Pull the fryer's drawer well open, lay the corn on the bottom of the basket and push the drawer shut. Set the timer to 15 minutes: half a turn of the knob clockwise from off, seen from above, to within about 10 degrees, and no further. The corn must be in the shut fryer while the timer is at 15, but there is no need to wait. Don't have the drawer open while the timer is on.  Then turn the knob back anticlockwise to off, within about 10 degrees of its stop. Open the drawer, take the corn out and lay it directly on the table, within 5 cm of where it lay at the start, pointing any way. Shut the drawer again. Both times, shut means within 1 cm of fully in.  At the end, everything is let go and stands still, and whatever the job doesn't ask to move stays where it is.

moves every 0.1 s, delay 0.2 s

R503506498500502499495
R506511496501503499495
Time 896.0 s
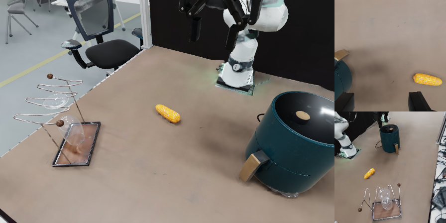C544 R523549351501600503414499550063e582489452

R511520491501505498500
R514524489501506497500
R515526489501507497500
R514525489501507497500
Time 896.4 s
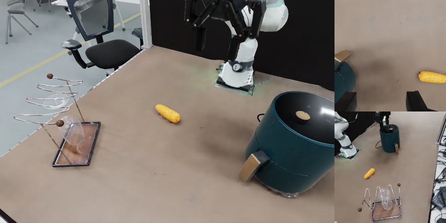C544 R527555348503600504417500555057e581489450

R516524489501507497500
R515525489501507497500
R514525489501507497500
R515525489502506497500
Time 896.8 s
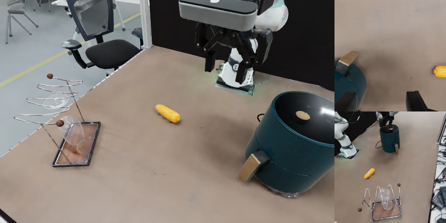C544 R533566344509599506423503564057e581490447

R515525489502506497500
R515525489502507497500
R514525489501507497500
R514525489502507497500
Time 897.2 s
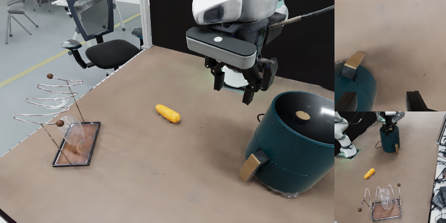C544 R540578339514599508431504572057e579492442

R515525489502507497500
R515525489502507497500
R514525489502507498500
R515525489502506498500
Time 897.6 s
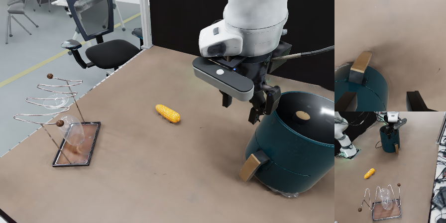C544 R546588336519598510438504578057e578494438

R516525488502506497500
R515525489502507497500
R513525489503507497500
R514523489503506498500
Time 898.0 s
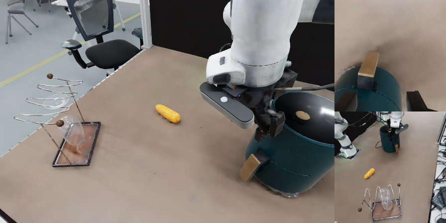C544 R552599332524596511446504584057e577497432

R508513492502504499500
R507510494501503499500
R507510495501504498500
R509515494501504498500
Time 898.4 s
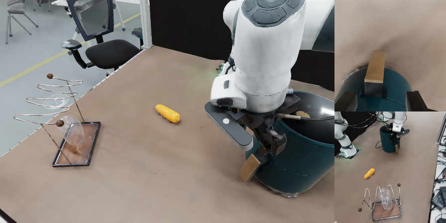C544 R557607328527595513452501588057e575500427

R506512493
R505506495501502499500
R504505496
R503506497501502499500
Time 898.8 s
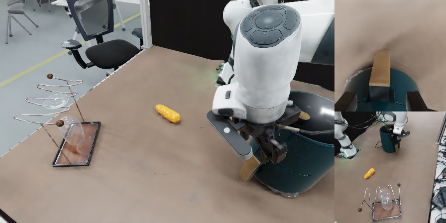C544 R560612326529595513456501590057e575502424

R504506497
R504505497500502500500
R504506497501502499500
R502504498
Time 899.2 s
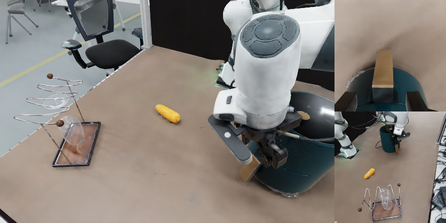C544 R561614325531594514459500591057e575503423

R500501498
hold
hold
hold
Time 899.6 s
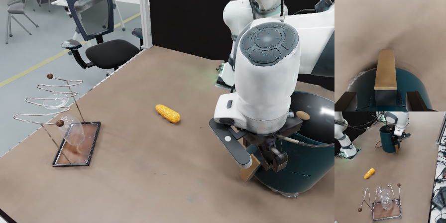C544 R562616325532594514460500592057e574504421

hold
R503508502
R506517503500500499500
R508526504500500498500
R508527504501500498500
R505519503
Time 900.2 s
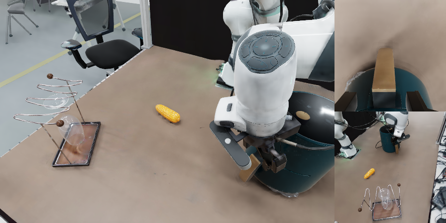C544 R564622326533593515460500592057e574505421

R504512501
R502506500
R502505501
R501503500499501499460
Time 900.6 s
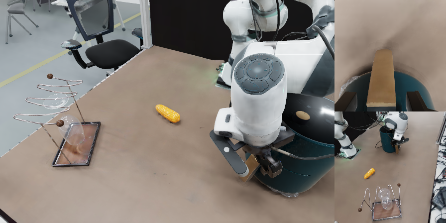C544 R566627327534593516460499592057e574506419

R501503500499501499460
R500502500500500500460
R500501500500499501460
R500501499500499501460
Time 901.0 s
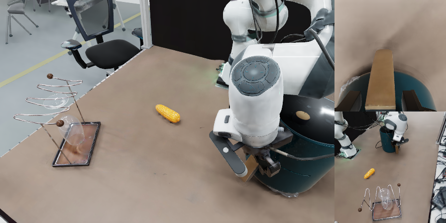C544 R566628327535592515461500592045e574507419

R500501499500500500466
R495501498500500500466
R491501496500500500466
R480501491
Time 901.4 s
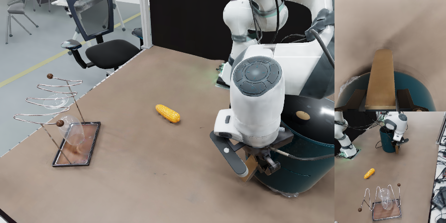C544 R566628327535593515460500592034e573507419

R472501488
R467501486
R467501486
R468501486
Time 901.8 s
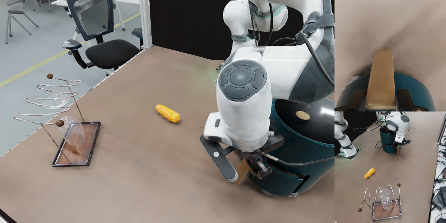C544 R558628324535592515461500592034e570510416

R468501486
R468501486
R468501486
R480501491
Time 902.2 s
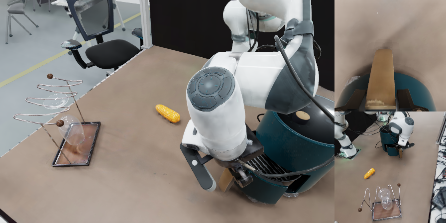C544 R546628319535592515461500592034e565517411

R483501492
R483501493
R479501491
R486501494
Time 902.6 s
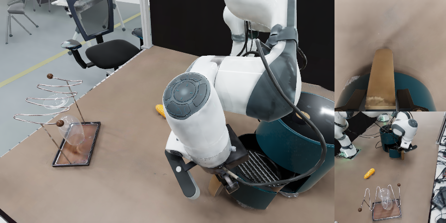C544 R538628315535592515461500592034e561524408

R490501495
R491501496
R489501495
R490501495
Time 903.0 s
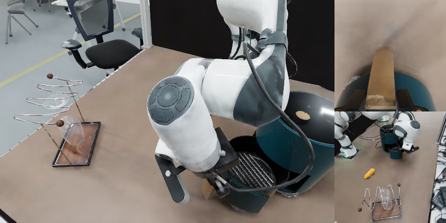C544 R532628313535592515461500592034e559529406

R491501496
R493501496
R494501497
R495501497
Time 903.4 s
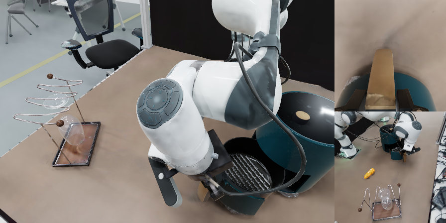C544 R529628312535592515461500592034e557533404

R495501498500500501523
R496501498500500501523
R497501498500500501523
R498501499500500500518
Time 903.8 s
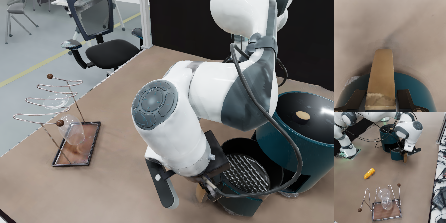C544 R528628311535592515461500592037e557535404

R499501500500500500511
R499500500500500500505
hold
hold
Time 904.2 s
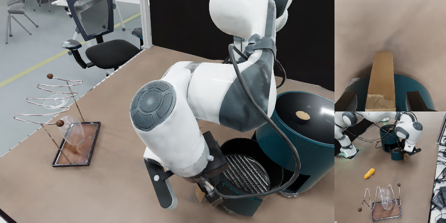C544 R527629311535592515461500592058e556535404

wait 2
R497491499500501501500
R494482497
R490475504501504502505
R487476511501507502505
R489486522501508503500
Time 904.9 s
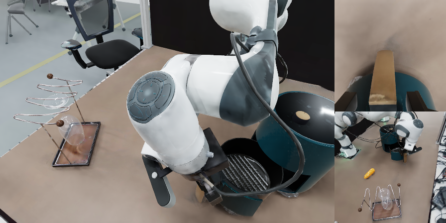C544 R525624310534593514463500593058e556534404

R492493528500509503500
R495498531500509503500
R494497531500510503500
R493496530500510503500
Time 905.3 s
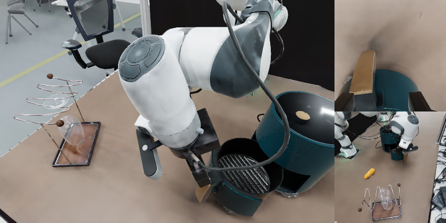C544 R521618319532594512474497597063e558523411

R494497530500509503500
R494498530500509502500
R494497530500510502500
R493498530500510502500
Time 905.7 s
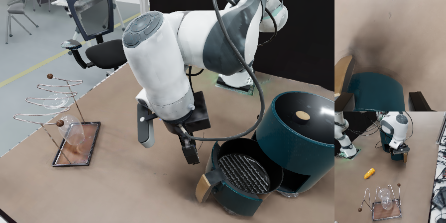C544 R518616331530595508488495599063e561511420

R494498531500509503500
R494501530500509503500
R494503530500510503500
R493507530500510502500
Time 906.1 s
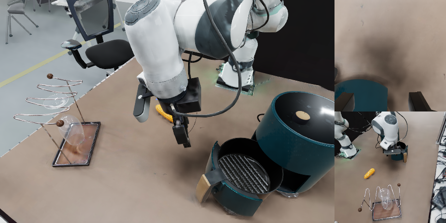C544 R514615345527596504504495600063e565502429

R493508529500509502500
R494509529499510502500
R494509528499510502500
R494510530499509502500
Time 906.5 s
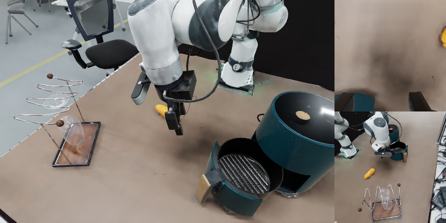C544 R511617356526597501517494598063e567498436

R493511529500509502500
R494510528499510502500
R495509528499510502500
R494509529499510502500
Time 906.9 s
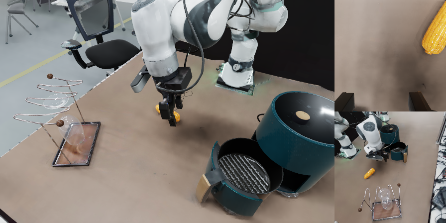C544 R508621368523597497531495595063e569495442

R494510529500510501500
R494511528499509501500
R494510529499509501500
R494510529499510502500
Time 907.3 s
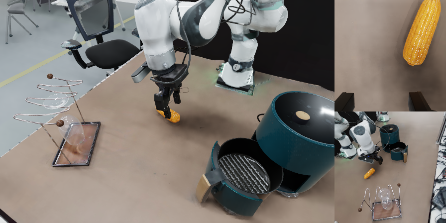C544 R505625380521598493545496589063e570492447

R494509527499509501500
R497505516499505501500
R498504513499504501500
R498504513499506501500
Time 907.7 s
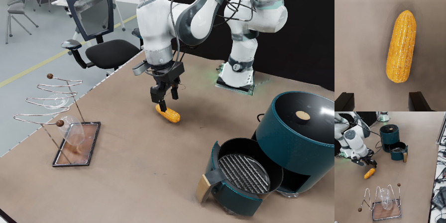C544 R502629391518598490556498583063e571491451

R497506518499506500500
R497504513499504500500
R498503508500503501500
R499503507
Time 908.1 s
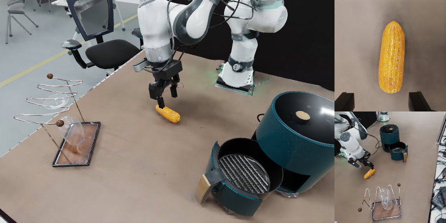C544 R500631397517598488562499578063e571491453

R499503508500502500500
R499502508499502500500
R499502508499502500500
R500502507499502501500
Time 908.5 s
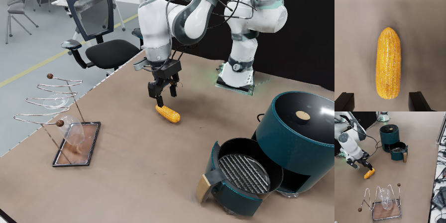C544 R500632399516598487565499576063e571491454

R499501505
R500501502
hold
hold
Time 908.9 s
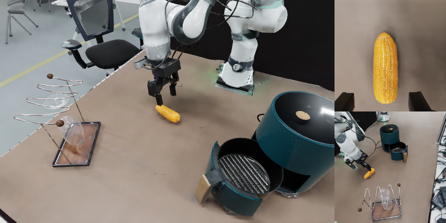C544 R499633402515598486567500575063e571491455

hold
R500509501
R500517501500501500500
R500526501
R500527500
R499516500
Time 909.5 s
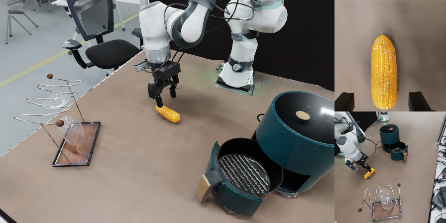C544 R499637402516598486567500574063e569492452

R499513500
R499512499
R500518500
R499512500
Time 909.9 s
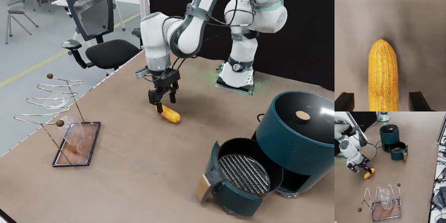C544 R499645402515598486567500574063e565494448

R499507499
R499506500
R500509500
R500508500
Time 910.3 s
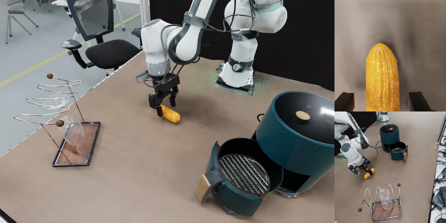C544 R499650402515598486567500574063e563496444

R500506499
R499505500
R499505500
R499504499500500500460
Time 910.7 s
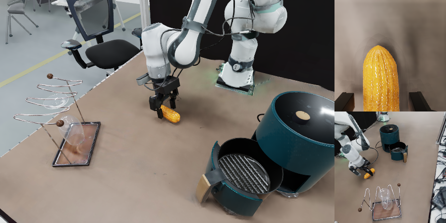C544 R499653402515598486567500574063e561497443

R500503500500500500460
R500502500500500500460
R500500500500500500460
R499500500500500500460
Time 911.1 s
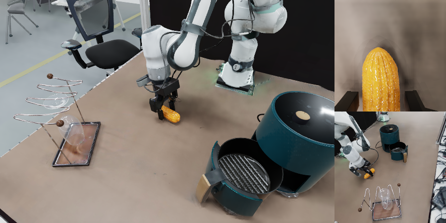C544 R499654402515598486567500574050e560498442

R500500500500500500460
R500500500500500500460
R500500500500500500460
R500493499
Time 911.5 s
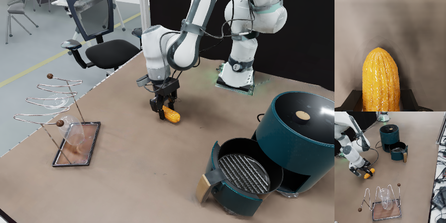C544 R499654402516598486567500574042e560498442

R501485499
R509473488500494501490
R518467479501488502490
R526465468501484502490
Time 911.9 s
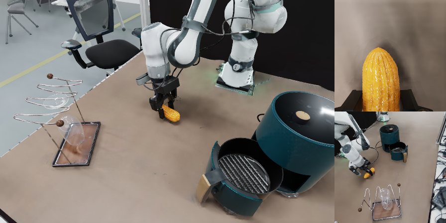C544 R499650401515598486566501575042e562496444

R527467467502483502490
R525468467502482502490
R525468466502482502490
R526468465501482501490
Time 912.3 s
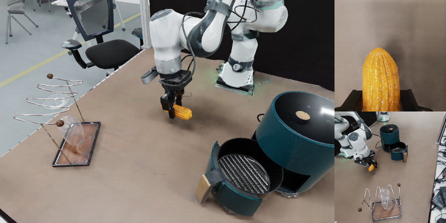C544 R509636387515598490546502589042e572492449

R525468466501482501490
R524469466501482501490
R524470467502482501490
R521477471502483501490
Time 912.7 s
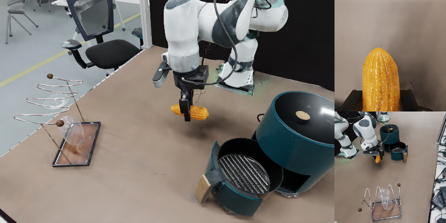C544 R521623372515599495519502598042e577490451

R518484474501484501490
R510493485501489501490
R511497484501488500490
R514497481501484500490
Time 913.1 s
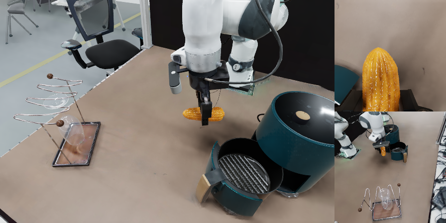C544 R530614360514599500495501600042e579490449

R517498474502482500490
R516500476502482500490
R514501477502482499490
R515500478501482499490
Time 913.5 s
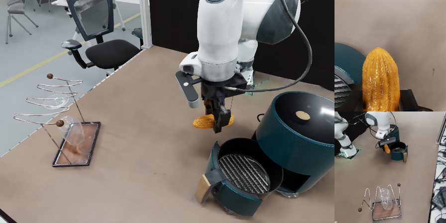C544 R536613351513599504471500596042e579492444

R515499477502482499490
R515499477502482499490
R514500476502482499490
R514500477501482499490
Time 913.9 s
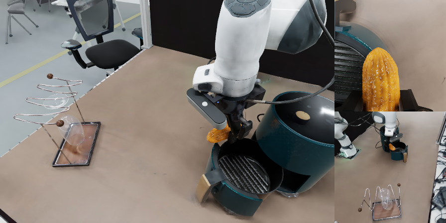C544 R544614341513599510445499584042e578495436

R508499488501490499490
R506499490501492499490
R505499490501490499490
R509500486501490500490
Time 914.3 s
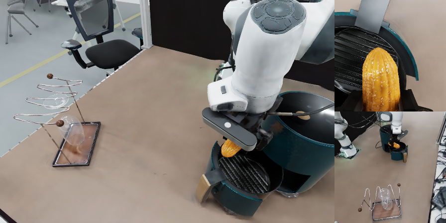C544 R549614333512598513428500569042e577499429

R506500490501493500490
R503499494501494500490
R502499495501495499490
R503500494501496500490
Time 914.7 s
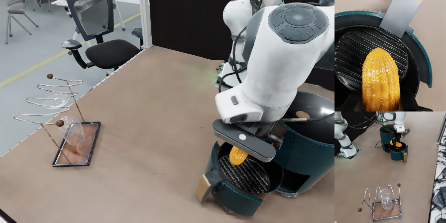C544 R552614328511598516420500560042e577501425

R503500495501496500490
R503499495501495500490
R503499495501495499490
R500499497
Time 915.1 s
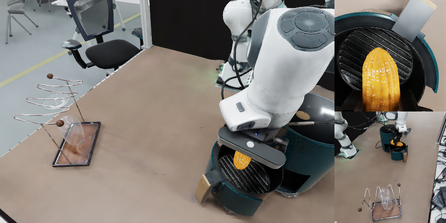C544 R554614326511598517417500555041e577502423

hold
R499499501
R499499502
hold
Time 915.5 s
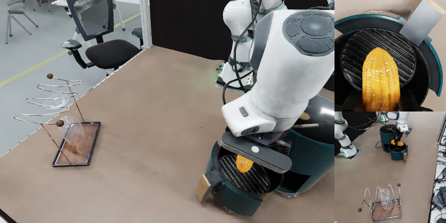C544 R554614325512598518415500552041e576504422

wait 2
R500507502
R501514502
R502525502
R502531502
R504533498
R506531493
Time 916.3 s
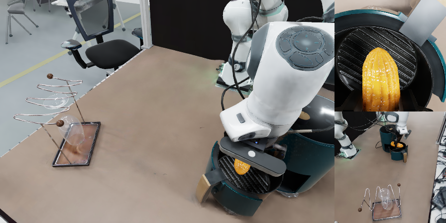C544 R555621326512598518415500552041e576505420

R505517493
R503515496
R502515498
R503521497
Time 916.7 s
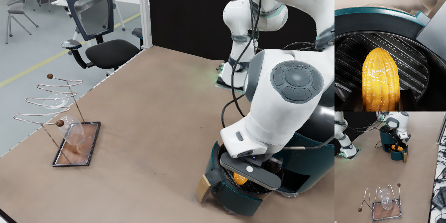C544 R557632325511598518415500552041e575508416

R502513497
R501507499
R501506500
R502511501
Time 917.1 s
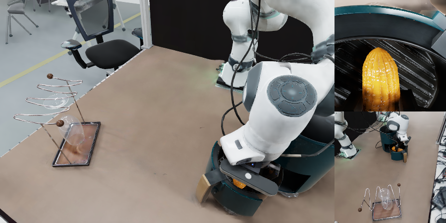C544 R558638325511598518415500552041e575510414

R501510499
R501507499
R501506500
R501506500
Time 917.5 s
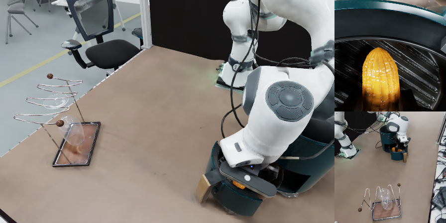C544 R559641325512598518415500552041e575511413

R501506499
R500504499500501501516
R500503499500501501516
R500502499500500500516
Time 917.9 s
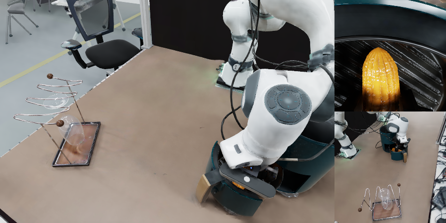C544 R559643325511598518415500552041e575512413

R499501499500500500511
R499501499500500500505
hold
hold
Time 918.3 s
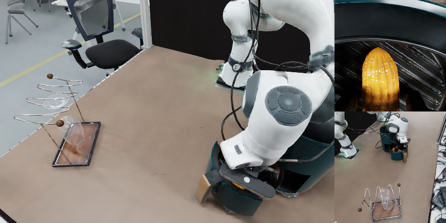C544 R559644325511598518415500553058e575512413

hold
R500488500
R500475500
R497458499
R493452498
R487454495500499500500
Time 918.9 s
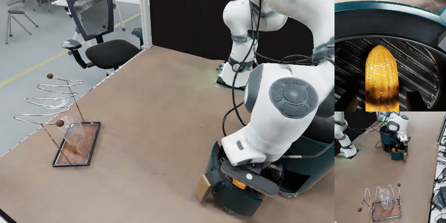C544 R559637325511598518415500553057e575510414

R483459493499497499500
R478476491498492499460
R475489491497488498460
R473500489497487498460
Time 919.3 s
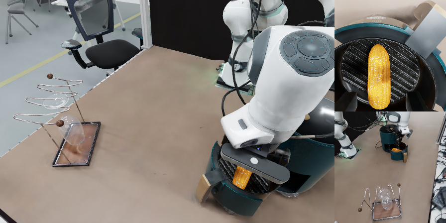C544 R553618322511598517413501549056e575507418

R473501488497486498460
R473500487497485498460
R473500488496486498466
R472500488496486499474
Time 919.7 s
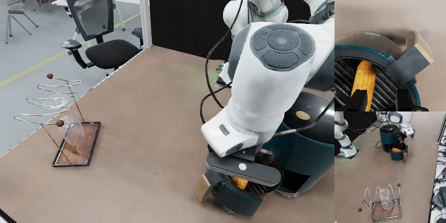C544 R542617317510598514405505530030e571510416

R472500489497485499480
R474501487497485499488
R473501487497486498494
R472501488496486499500
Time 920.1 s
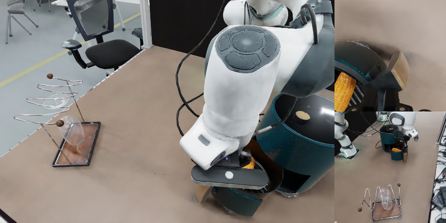C544 R530618312509599511401508508003e565515413

R473500488496485499500
R480506490497485499500
R484511492497486499500
R492519496497486500500
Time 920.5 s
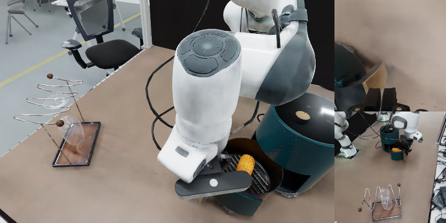C544 R519618307509599507402510486000e560522410

R498523498496486500500
R508521502497489500500
R512516505498493500500
R519506509499497499500
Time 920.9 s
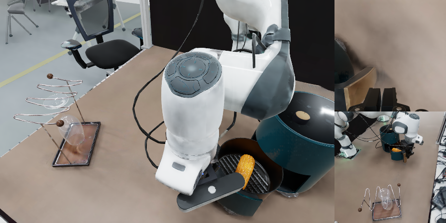C544 R516626306508600505407510465000e558525409

R524501510
R528500512501500497500
R532500513502500496500
R531500513501500496500
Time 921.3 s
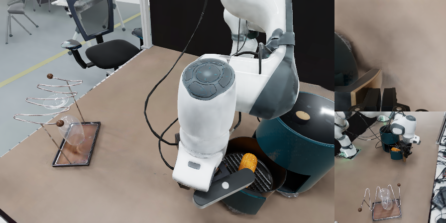C544 R525629310510599505409511461000e560520412

R531500513501500496500
R531500513501501496500
R531500512501501496500
R531500512501500497500
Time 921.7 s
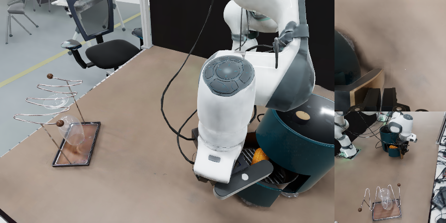C544 R535630314515599507409516461000e562515415

R530499512501500497500
R519499508
R515499507501500497500
R516500507
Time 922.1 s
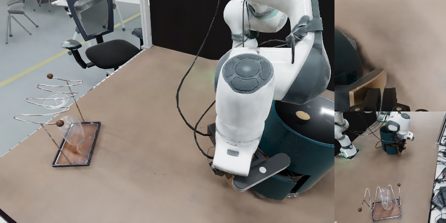C544 R547629319519598508410520462000e565511418

R519501508501500497500
R515500506
R511500504
R510500504500500499500
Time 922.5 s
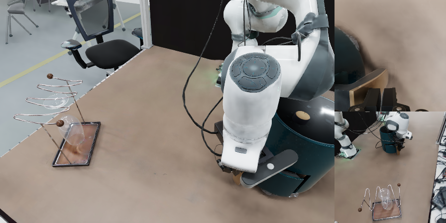C544 R552629321521597510411523462000e566509419

R510500504
R509500504501500498500
R509500503
R510500504
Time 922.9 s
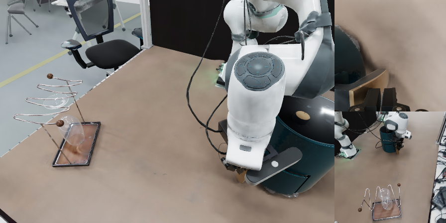C544 R555629323522597510411524462000e567508420

R507500503
R504499502
R502499501
R502500501
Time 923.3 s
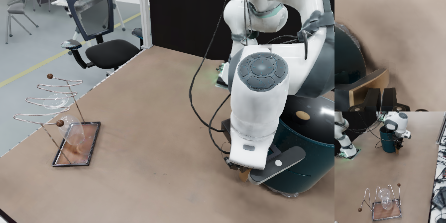C544 R557629324523597511411526462000e568507420

R502500501
R502500501
R502500501
R502500501
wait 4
R497483499499500501500
R493467497499500502500
R494449498499501503540
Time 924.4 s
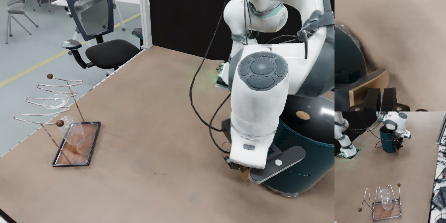C544 R558629324523597510411525462000e568506421

R497445500499500504540
R501445501498500505540
R503443502499500505540
R505449503499500504540
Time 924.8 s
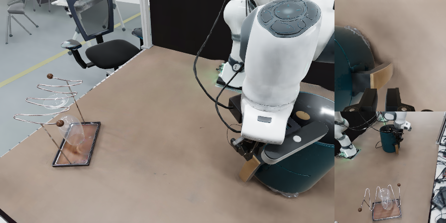C544 R557609323519598508410521462013e573501428

R507456503499500504535
R511469506498500505528
R515475508498500505521
R520488510498500505515
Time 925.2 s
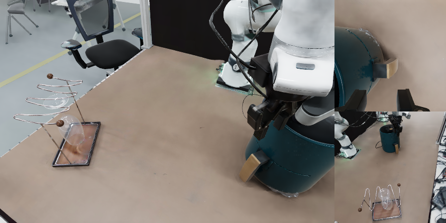C544 R561588325514599506409515461039e579495436

R521495509498501504508
R524501510498501505500
R522500509498500505500
R513500506499500503500
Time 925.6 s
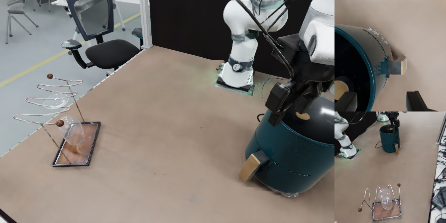C544 R571583329508600504408509461057e585491443

R509500504499500502500
R508500503498500502500
R514499504498500503500
R510499504499500503500
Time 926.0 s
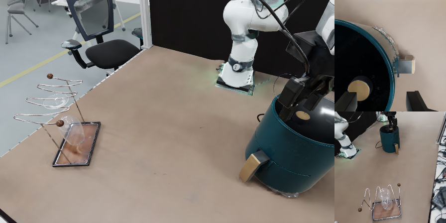C544 R578583333505600503408505461057e589489448

R504500501
R503500500499501501500
R505499500
R505498501498500502500
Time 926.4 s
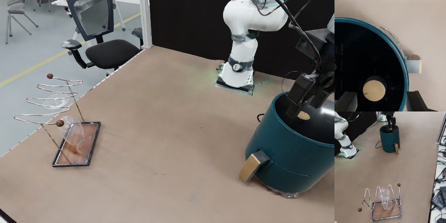C544 R583584335502600502408503461057e591488451

R504499500
R504499501
hold
R499498498
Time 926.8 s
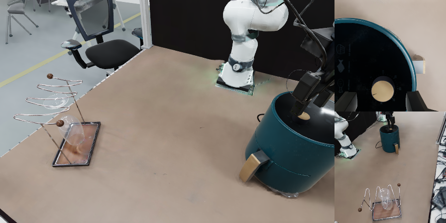C544 R586584336501600501408501461057e592488453

R498499497
R498499497
R498499498
R498499498
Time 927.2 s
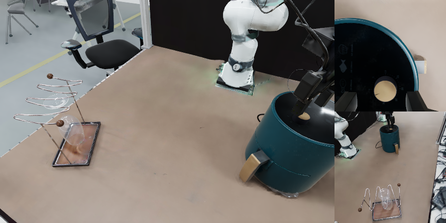C544 R586583336501600500408501461057e593488454

R498499498
hold
hold
hold
hold
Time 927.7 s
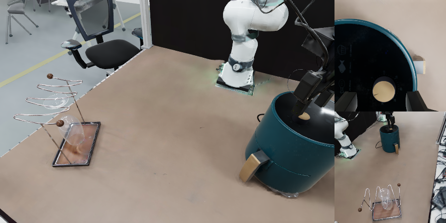C544 R586583336501600500408501461057e593488453

R500507500
R500512500
R500514500
R499507500
R500504501
R500506501
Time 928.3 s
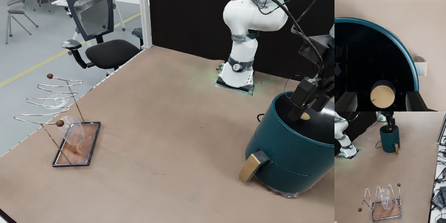C544 R586587336501600500408501461057e592488452

R500508500
R499506500
R499503500
R500503500
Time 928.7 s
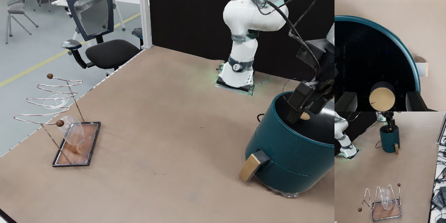C544 R586590336501600500408501461057e592488452

R500504500500500501460
R500504500500500501460
R500502500500500500460
R500500500500500500460
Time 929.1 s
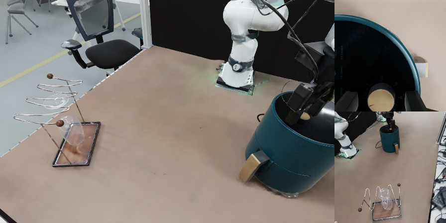C544 R585591336500600500408500461052e592488451

R500500501500500500460
R500500500500500500466
R500500500500511500467
R500500500500523500467
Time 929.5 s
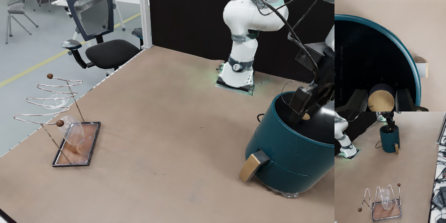C544 R586591336500600501408500461034e592488451

R500500500499537500490
R500500500499548500490
R500500500499551500490
R500500500500551500490
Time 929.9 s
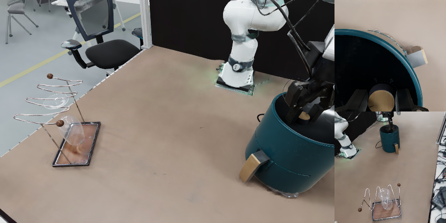C544 R585591336500600500400500504034e592488451

R500500500500551500490
R500500500500551500490
R500500500500551500490
R500500500500551501490
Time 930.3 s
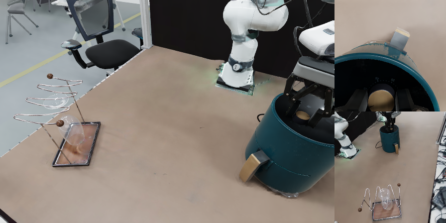C544 R585591336501600500432500573034e592488452

R500500500500551501490
R500500500500552501490
R500500500500552501490
R500500500500552501490
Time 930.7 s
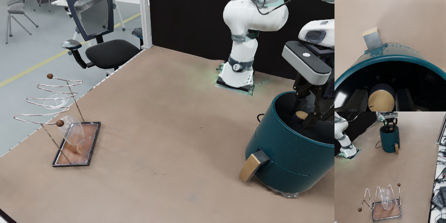C544 R585591336501600500503500600034e592488452

R500500500500550501490
R500500500500531500490
R500500500500531500490
R500500500500534500490
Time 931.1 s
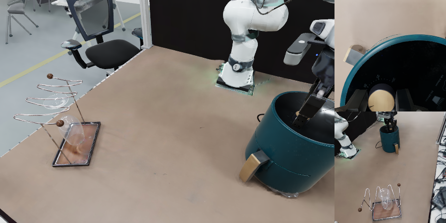C544 R586591336500600500567500574034e592488452

R500500500500528501490
R500500500500514501490
R500500500500503501490
hold
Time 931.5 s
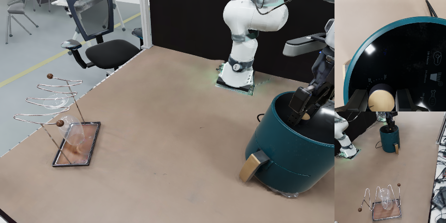C544 R586591336500600500592500540034e592488452

hold
R500500500500489500490
R500500500500478500490
R500500500500463499490
R500500500500452499490
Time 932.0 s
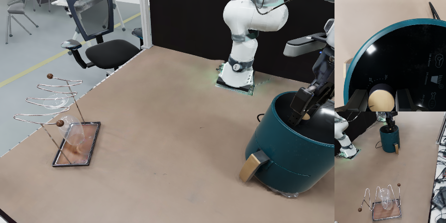C544 R586591336500600500587500550034e592488452

R500500500500448499490
R500500500500448499490
R500500500500448499490
R500500500500448499490
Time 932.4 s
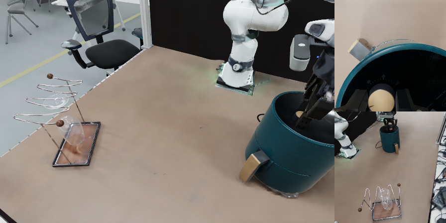C544 R585591336499600500534500594034e592488452

R500500500500448499490
R500500500500448499490
R500500500500448499490
R500500500500448499490
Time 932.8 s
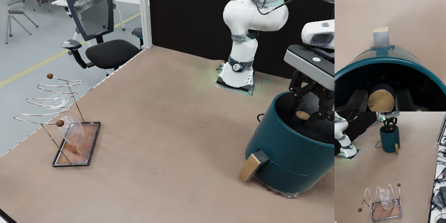C544 R585591336499600500458499591034e592488452

R500500500500448499490
R500500500500448499490
R500500500501447499490
R500500500501447499490
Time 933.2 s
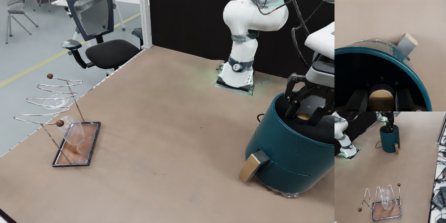C544 R585591336499600500406499535034e592488452

R500500500501459499490
R500500500500470499490
R500500500500485499490
R500500500500497499490
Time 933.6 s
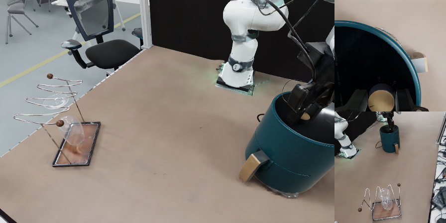C544 R586591336499600500407499464034e592488452

hold
hold
R500499500500500499524
R500498500500500499524
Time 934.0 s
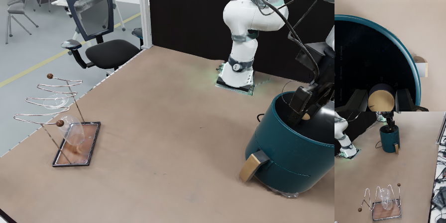C544 R586591336499600500408499462034e592488452

R497489499500502499524
R496481498501504499518
R487481495502511497511
R480488491502517496505
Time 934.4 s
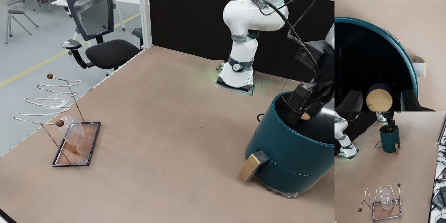C544 R585589335500600500407500464049e591488451

R474499488503519495500
R477502488503518496500
R478501489503518496500
R476500490503518496500
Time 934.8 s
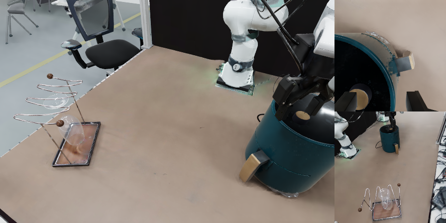C544 R576585331506600503401506488058e588490447

R477502491504518496500
R479504490505518496500
R485507491505518496500
R486510493505518496500
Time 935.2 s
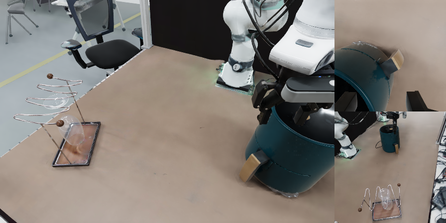C544 R564587327513599506403511519058e582493438

R491514496505518497500
R495517497505518497500
R500521499505518497500
R502524500505518497500
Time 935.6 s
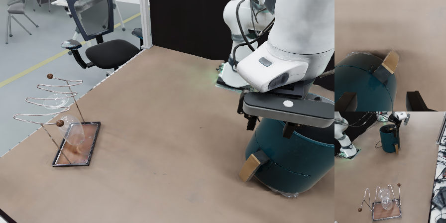C544 R560592325519598508411513543058e578496433

R504527500506518497500
R505527500506518498500
R504527500506517498500
R504526501506517498500
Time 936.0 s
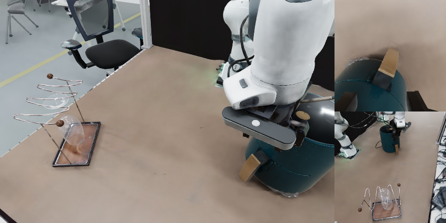C544 R561603325525596511427511567058e575499428

R504526501507518498500
R505527501507518498500
R506525501506514498500
R505521501504509499500
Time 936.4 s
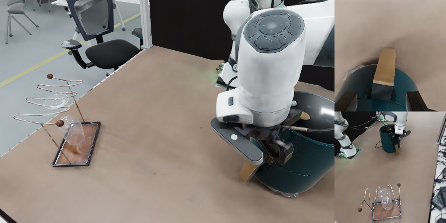C544 R562614326531594514448505585058e573503424

R504515501503506499500
R505512501501504500500
R504510501
R504509501
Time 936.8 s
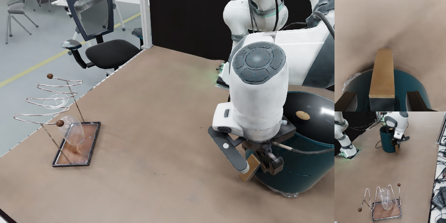C544 R564623326534593515459500591058e572506420

R504506501
R503506501
R503506501500501499500
R503505500
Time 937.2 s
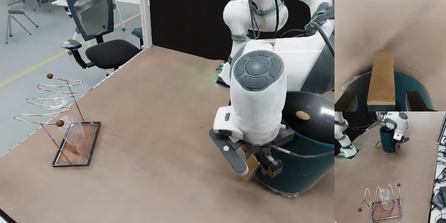C544 R565626327534593515460500592058e572506420

R502504500
R502503500500500500460
R502502500500500500460
R501501500500500500460
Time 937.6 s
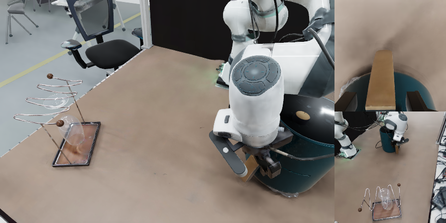C544 R566628327535593515461500592057e572507419

R501500500500500500460
R501500500500500500460
R501500500500500500466
R501500500500500500466
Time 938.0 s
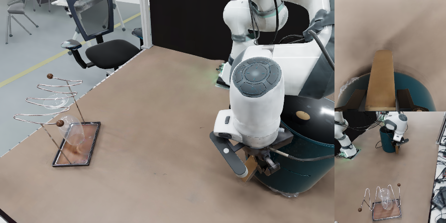C544 R566629327535593515461500592034e572507419

R496500498500500500466
R492500496
R480500491
R472500487
R467500485
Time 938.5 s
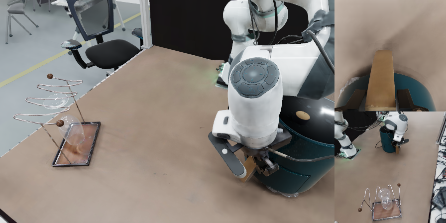C544 R563629326535593515461500592034e571509418

R468500486
R469500486
R469500486
R468500486
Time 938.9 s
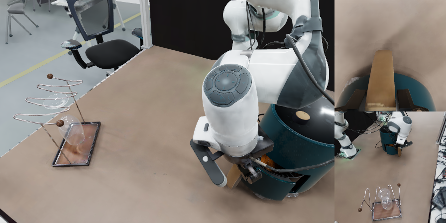C544 R552629321535593515461500592034e566514414

R469500486
R481500491
R484500492
R484500492
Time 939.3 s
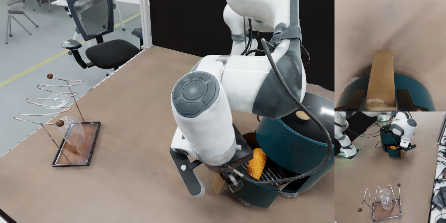C544 R540629316535593515461500592034e561522409

R479500490
R486500493
R490500495
R491500496
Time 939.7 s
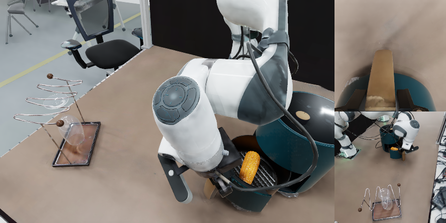C544 R534629313535593515460500592034e559528407

R489500495
R490500495
R491500496
R493500496
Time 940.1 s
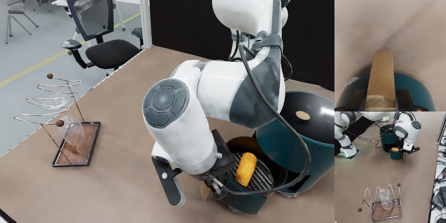C544 R531629312535593515460500592034e557531405

R494500497
R495500497
R495500498500500500523
R496500498500500500523
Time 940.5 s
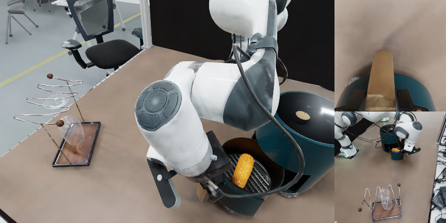C544 R528629311535593515460500592034e556534404

R497500498500500500523
R499500500500500500518
R499499501500500500512
R499499501500500500505
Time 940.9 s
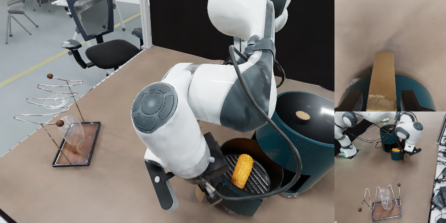C544 R527629310535593515460500592049e555536404

hold
hold
R501484501
R502470502499499501500
R510467507498493502500
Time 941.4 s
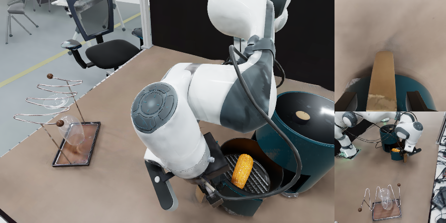C544 R527628310535593515460500592057e556535404

R518479511497488503500
R526495514497485504500
R528499516496484504500
R529499518496483504500
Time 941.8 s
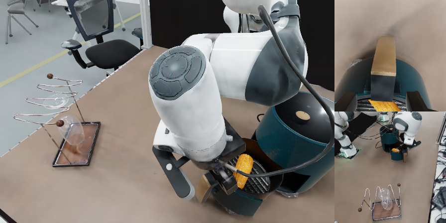C544 R532618313530594516449502586057e560525408

R527499517496484504500
R515500510498490503500
R512500508499492502500
R512499508499490502500
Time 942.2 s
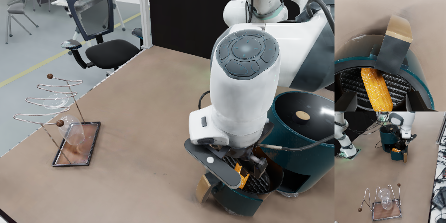C544 R545617320520596517430502571057e568511416

R517498509498490503500
R513498507498493502500
R507500506499495501500
R504501505500495501500
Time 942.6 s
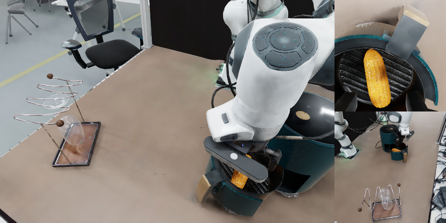C544 R550616322515597518422501562057e571508418

R507499504500496501500
R507498504499496501500
R505499504499496501500
R505500504499496501500
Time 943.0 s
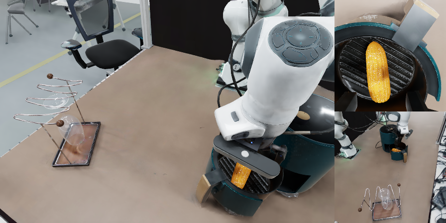C544 R553616324513597518418501557057e573505420

R505500503500497501500
R502500502
hold
hold
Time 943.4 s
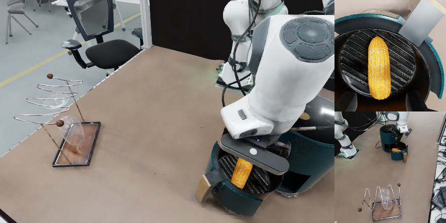C544 R555616325511598518415500553058e574504422

hold
R501506500
R502512500
R504523499501500501500
R505529499
R506531498501499502500
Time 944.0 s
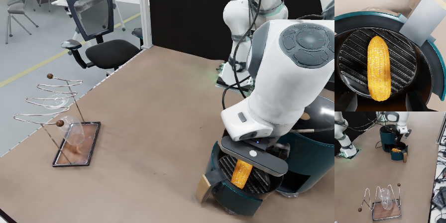C544 R555619326511598519415500553058e574505421

R505530499
R503516499
R501515499
R500515500500500501500
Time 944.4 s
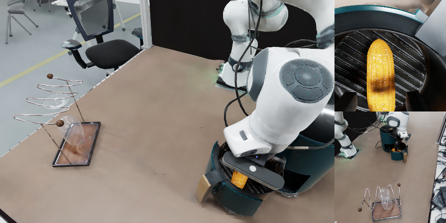C544 R558631326509598520415497552058e574508417

R502520500
R501513499
R500507499
R499507500
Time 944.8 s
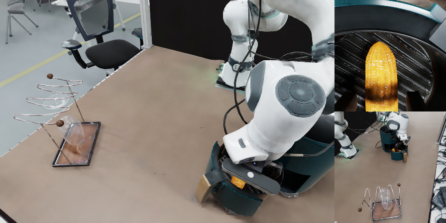C544 R558638326508598520415497552058e574510415

R500510500
R500510499
R500507499
R500505499
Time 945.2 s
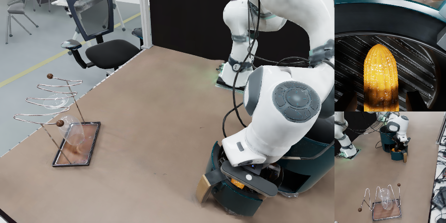C544 R558641326509598520415497552058e573511414

R500505499
R500505499
R500505499501500500460
R499504500500500500460
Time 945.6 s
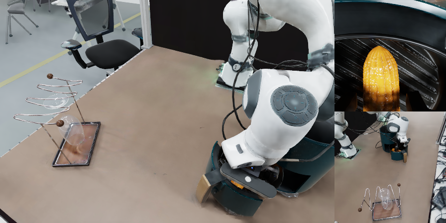C544 R559643326509598520415497552058e573512413

R499501499500500501460
R500500499500500501460
R500500500500500500460
R499500500500500500460
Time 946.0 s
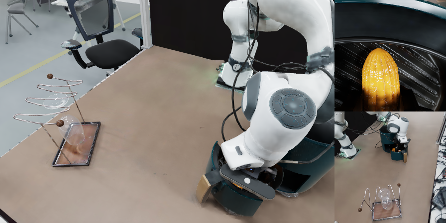C544 R558644326508598520415496552042e573513412

R499500500500500500460
R500500500500500500460
hold
R499492499
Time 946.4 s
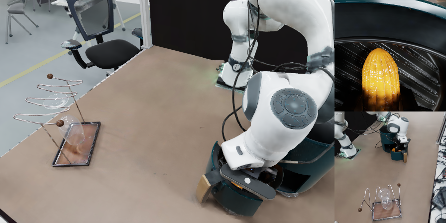C544 R558644326508598520415496552041e573512413

R498485499
R497471499
R496465499
R494459502
R492457506
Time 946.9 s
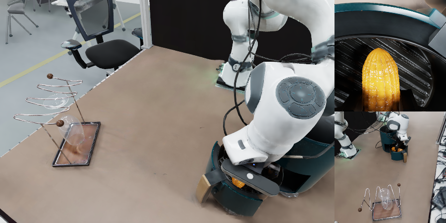C544 R557636325507598520415496552041e574510415

R491457507
R491457506
R489474512
R486488519
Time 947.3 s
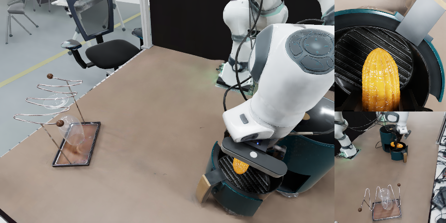C544 R554618327507598520415496552041e575504422

R483501525
R483501524
R484501525
R484502525
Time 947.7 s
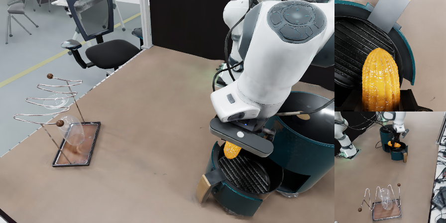C544 R547613335508598521415496552041e575500428

R483502525
R483501525
R483501524
R483502524
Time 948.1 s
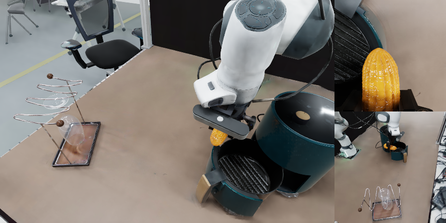C544 R539614347508598520415496552041e575496435

R483505524
R483507524
R484510523
R484511523
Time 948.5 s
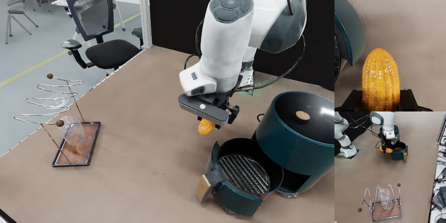C544 R532615356508598520415496552041e575494439

R484513522
R484514522
R484515522
R484515522
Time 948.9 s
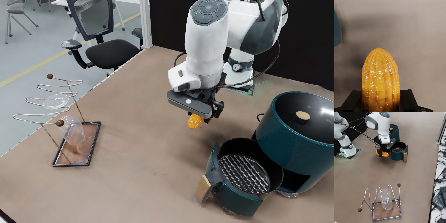C544 R525621367508598520415496552041e574493442

R484514522
R484514521
R484515521
R484515521
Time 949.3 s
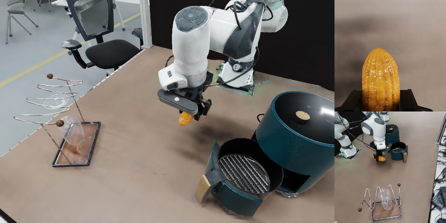C544 R519626375508598520415496552041e573493443

R484516522
R484515522
R484515521
R484515521
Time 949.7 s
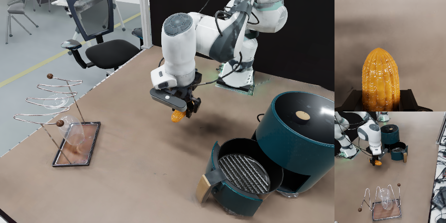C544 R513632385508598520415496552041e570493444

R483516521
R483516522
R483515521
R484515520
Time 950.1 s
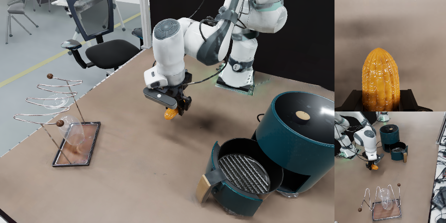C544 R506639394508598520415496552041e567495444

R490509512
R493511508
R495512506
R493515508
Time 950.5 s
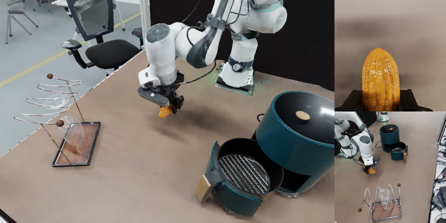C544 R501644401508598520415496552041e563496443

R495514505
R498510500
R499509499
R499508499
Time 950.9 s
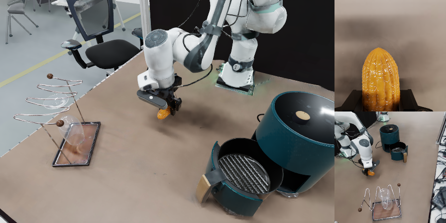C544 R499649403508598520415496552041e561498441

R499507499
R499506499
R499505499
R499504499
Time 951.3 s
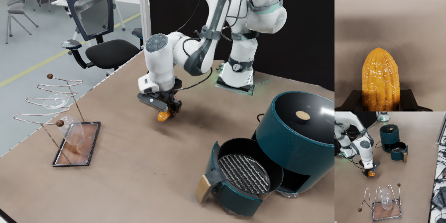C544 R499652403508598520415496552041e560499440

R499504499500500500522
R499504499500500500522
R499502499500500500522
R499500499500500500517
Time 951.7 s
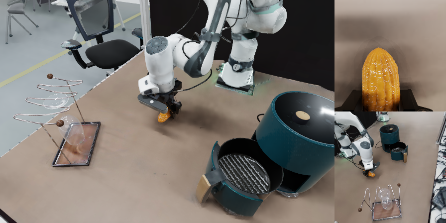C544 R499654404508598520415496552044e559500439

R499500499500500500510
hold
hold
hold
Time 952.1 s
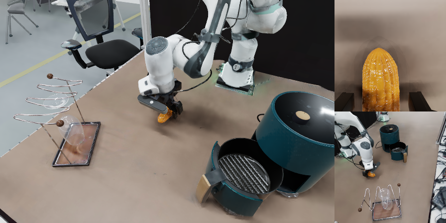C544 R499654403508598520415496552063e559500439

R500485499
R500469499
R501458496
R502461494500502500500
R503476484500504500460
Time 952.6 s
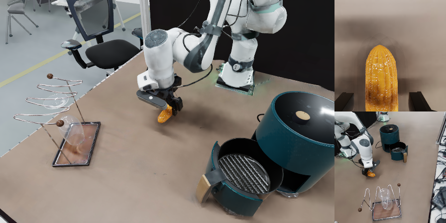C544 R499643402508598520415496552063e562497442

R504484476500504500460
R505489470500505499460
R505489471499505500460
R503488472499505500460
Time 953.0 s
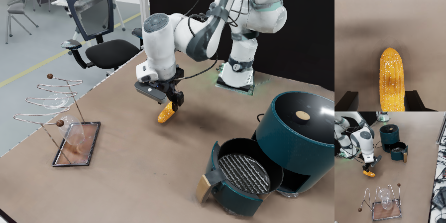C544 R500635395508598519417496556050e566495445

R505488472500505500461
R505488471500505499468
R504489471499505500475
R503489472499506500482
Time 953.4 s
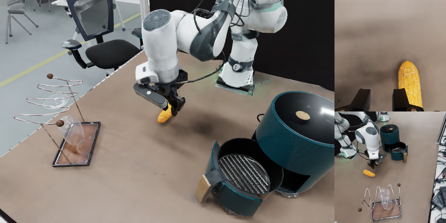C544 R502630381510598517422496563018e566496441

R504488472500506500489
R504488471500505499500
R504489471500505499500
R504489472500505500500
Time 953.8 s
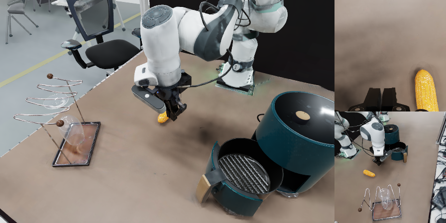C544 R504625371510598516427497568000e566497438

R504488471500505500500
R505488471499505500500
R504488471499505499500
R504490472500505499500
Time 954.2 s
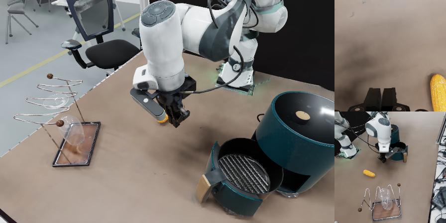C544 R506620359511598514432497574000e565499434

R504490471500505499500
R504494470500505500500
R504497471500505500500
R504502471500505500500
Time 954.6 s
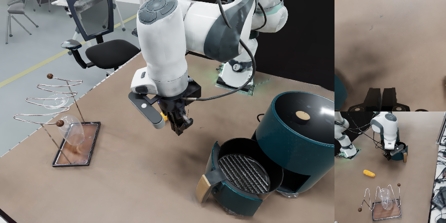C544 R507616347513598512438498579000e564503429

R504504470499505499500
R504506470499505499500
R504507470500506499500
R504508470500506500500
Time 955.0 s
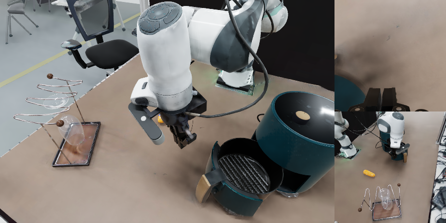C544 R509617335514599511444499583000e563508423

R504508469500505500500
R504508470500505500500
R504508470500505499500
R504508470500505499500
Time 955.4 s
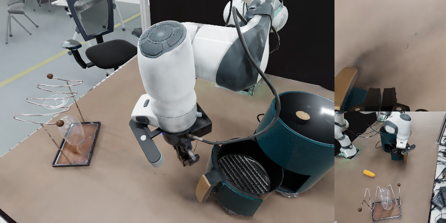C544 R511621323514599509451499587000e561516415

R503508470500505499500
R506508473500504500500
R508509477500504500500
R515510490
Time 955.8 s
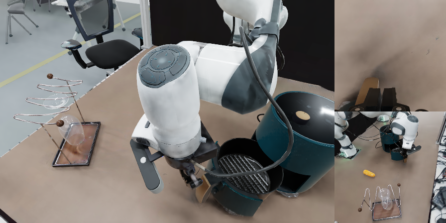C544 R513625309516598508458499591000e559526408

R519511500
R524507508
R525503510499501499500
R527500512
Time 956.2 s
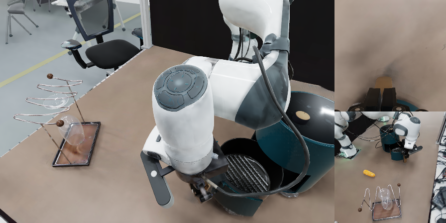C544 R519629307516598508460499592000e561527406

R530501513500500498500
R532501514501500498500
R532500513501500497500
R530500513
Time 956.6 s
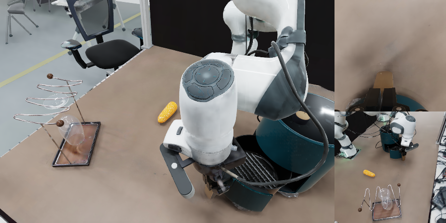C544 R530629312517598508460500592000e565519410

R531500513501500498500
R532500513501501498500
R530500512
R518500507500500498500
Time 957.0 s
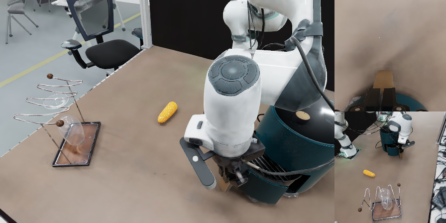C544 R543629317520598509460499592000e569513414

R516500507
R515500507
R518500508
R515500507500500499500
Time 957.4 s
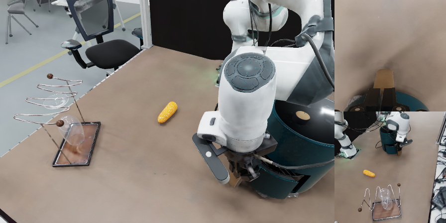C544 R550629320522597510460500592000e572509416

R511500504
R509500504
R510500504500500499500
R509500504
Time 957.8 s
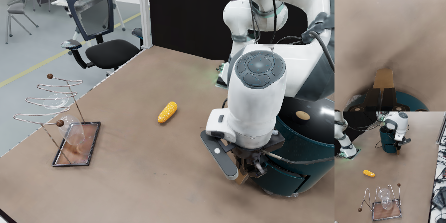C544 R555629322522597510460500592000e574507418

R508500503
R509500503500501499500
R508500503
R504500502
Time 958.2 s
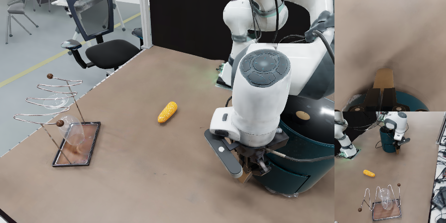C544 R558629324523597510460500592000e574506419

hold
hold
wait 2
R493479497500500499540
R485458493500500500540
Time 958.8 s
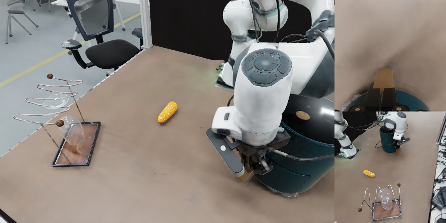C544 R559629324524597510461500592000e575505420

R478443491501499500540
R479447493501499500540
R488475495501500500540
R495494498501500500540
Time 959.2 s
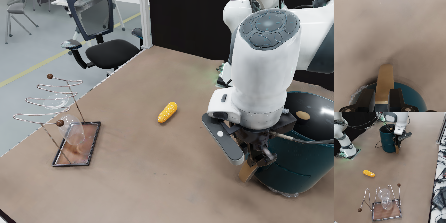C544 R553612322524597510461500592019e574504422

R500506500501500501534
R499502498500500501527
R498498499499500501521
R498499500500500500514
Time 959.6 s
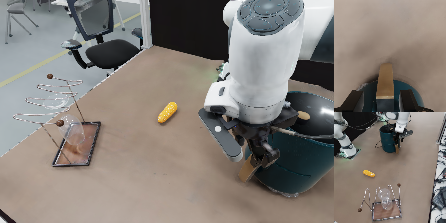C544 R552608321524596511461500592045e574504422

R498500500500500500507
hold
hold
hold
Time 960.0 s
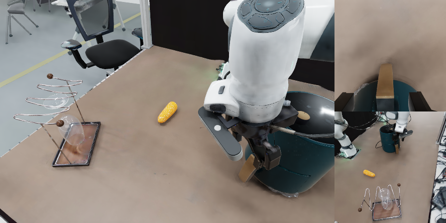C544 R551608321524596510461500592063e574504422

hold
hold
hold
hold
hold
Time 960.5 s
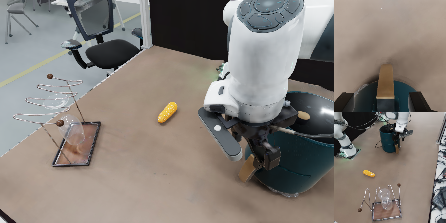C544 R551608321524596510461500592063e574504422

hold
hold
hold
hold
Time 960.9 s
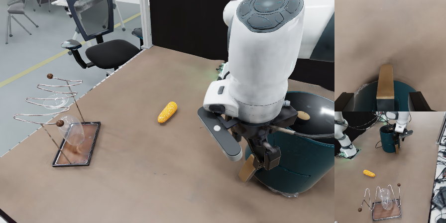C544 R551608321524596510461500592063e574504422

hold
hold
hold
hold
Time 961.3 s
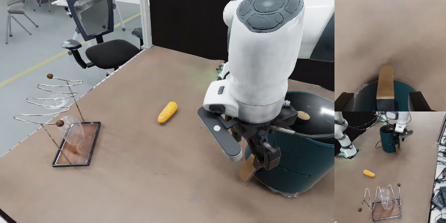C544 R551608321524596510461500592063e574504422

done
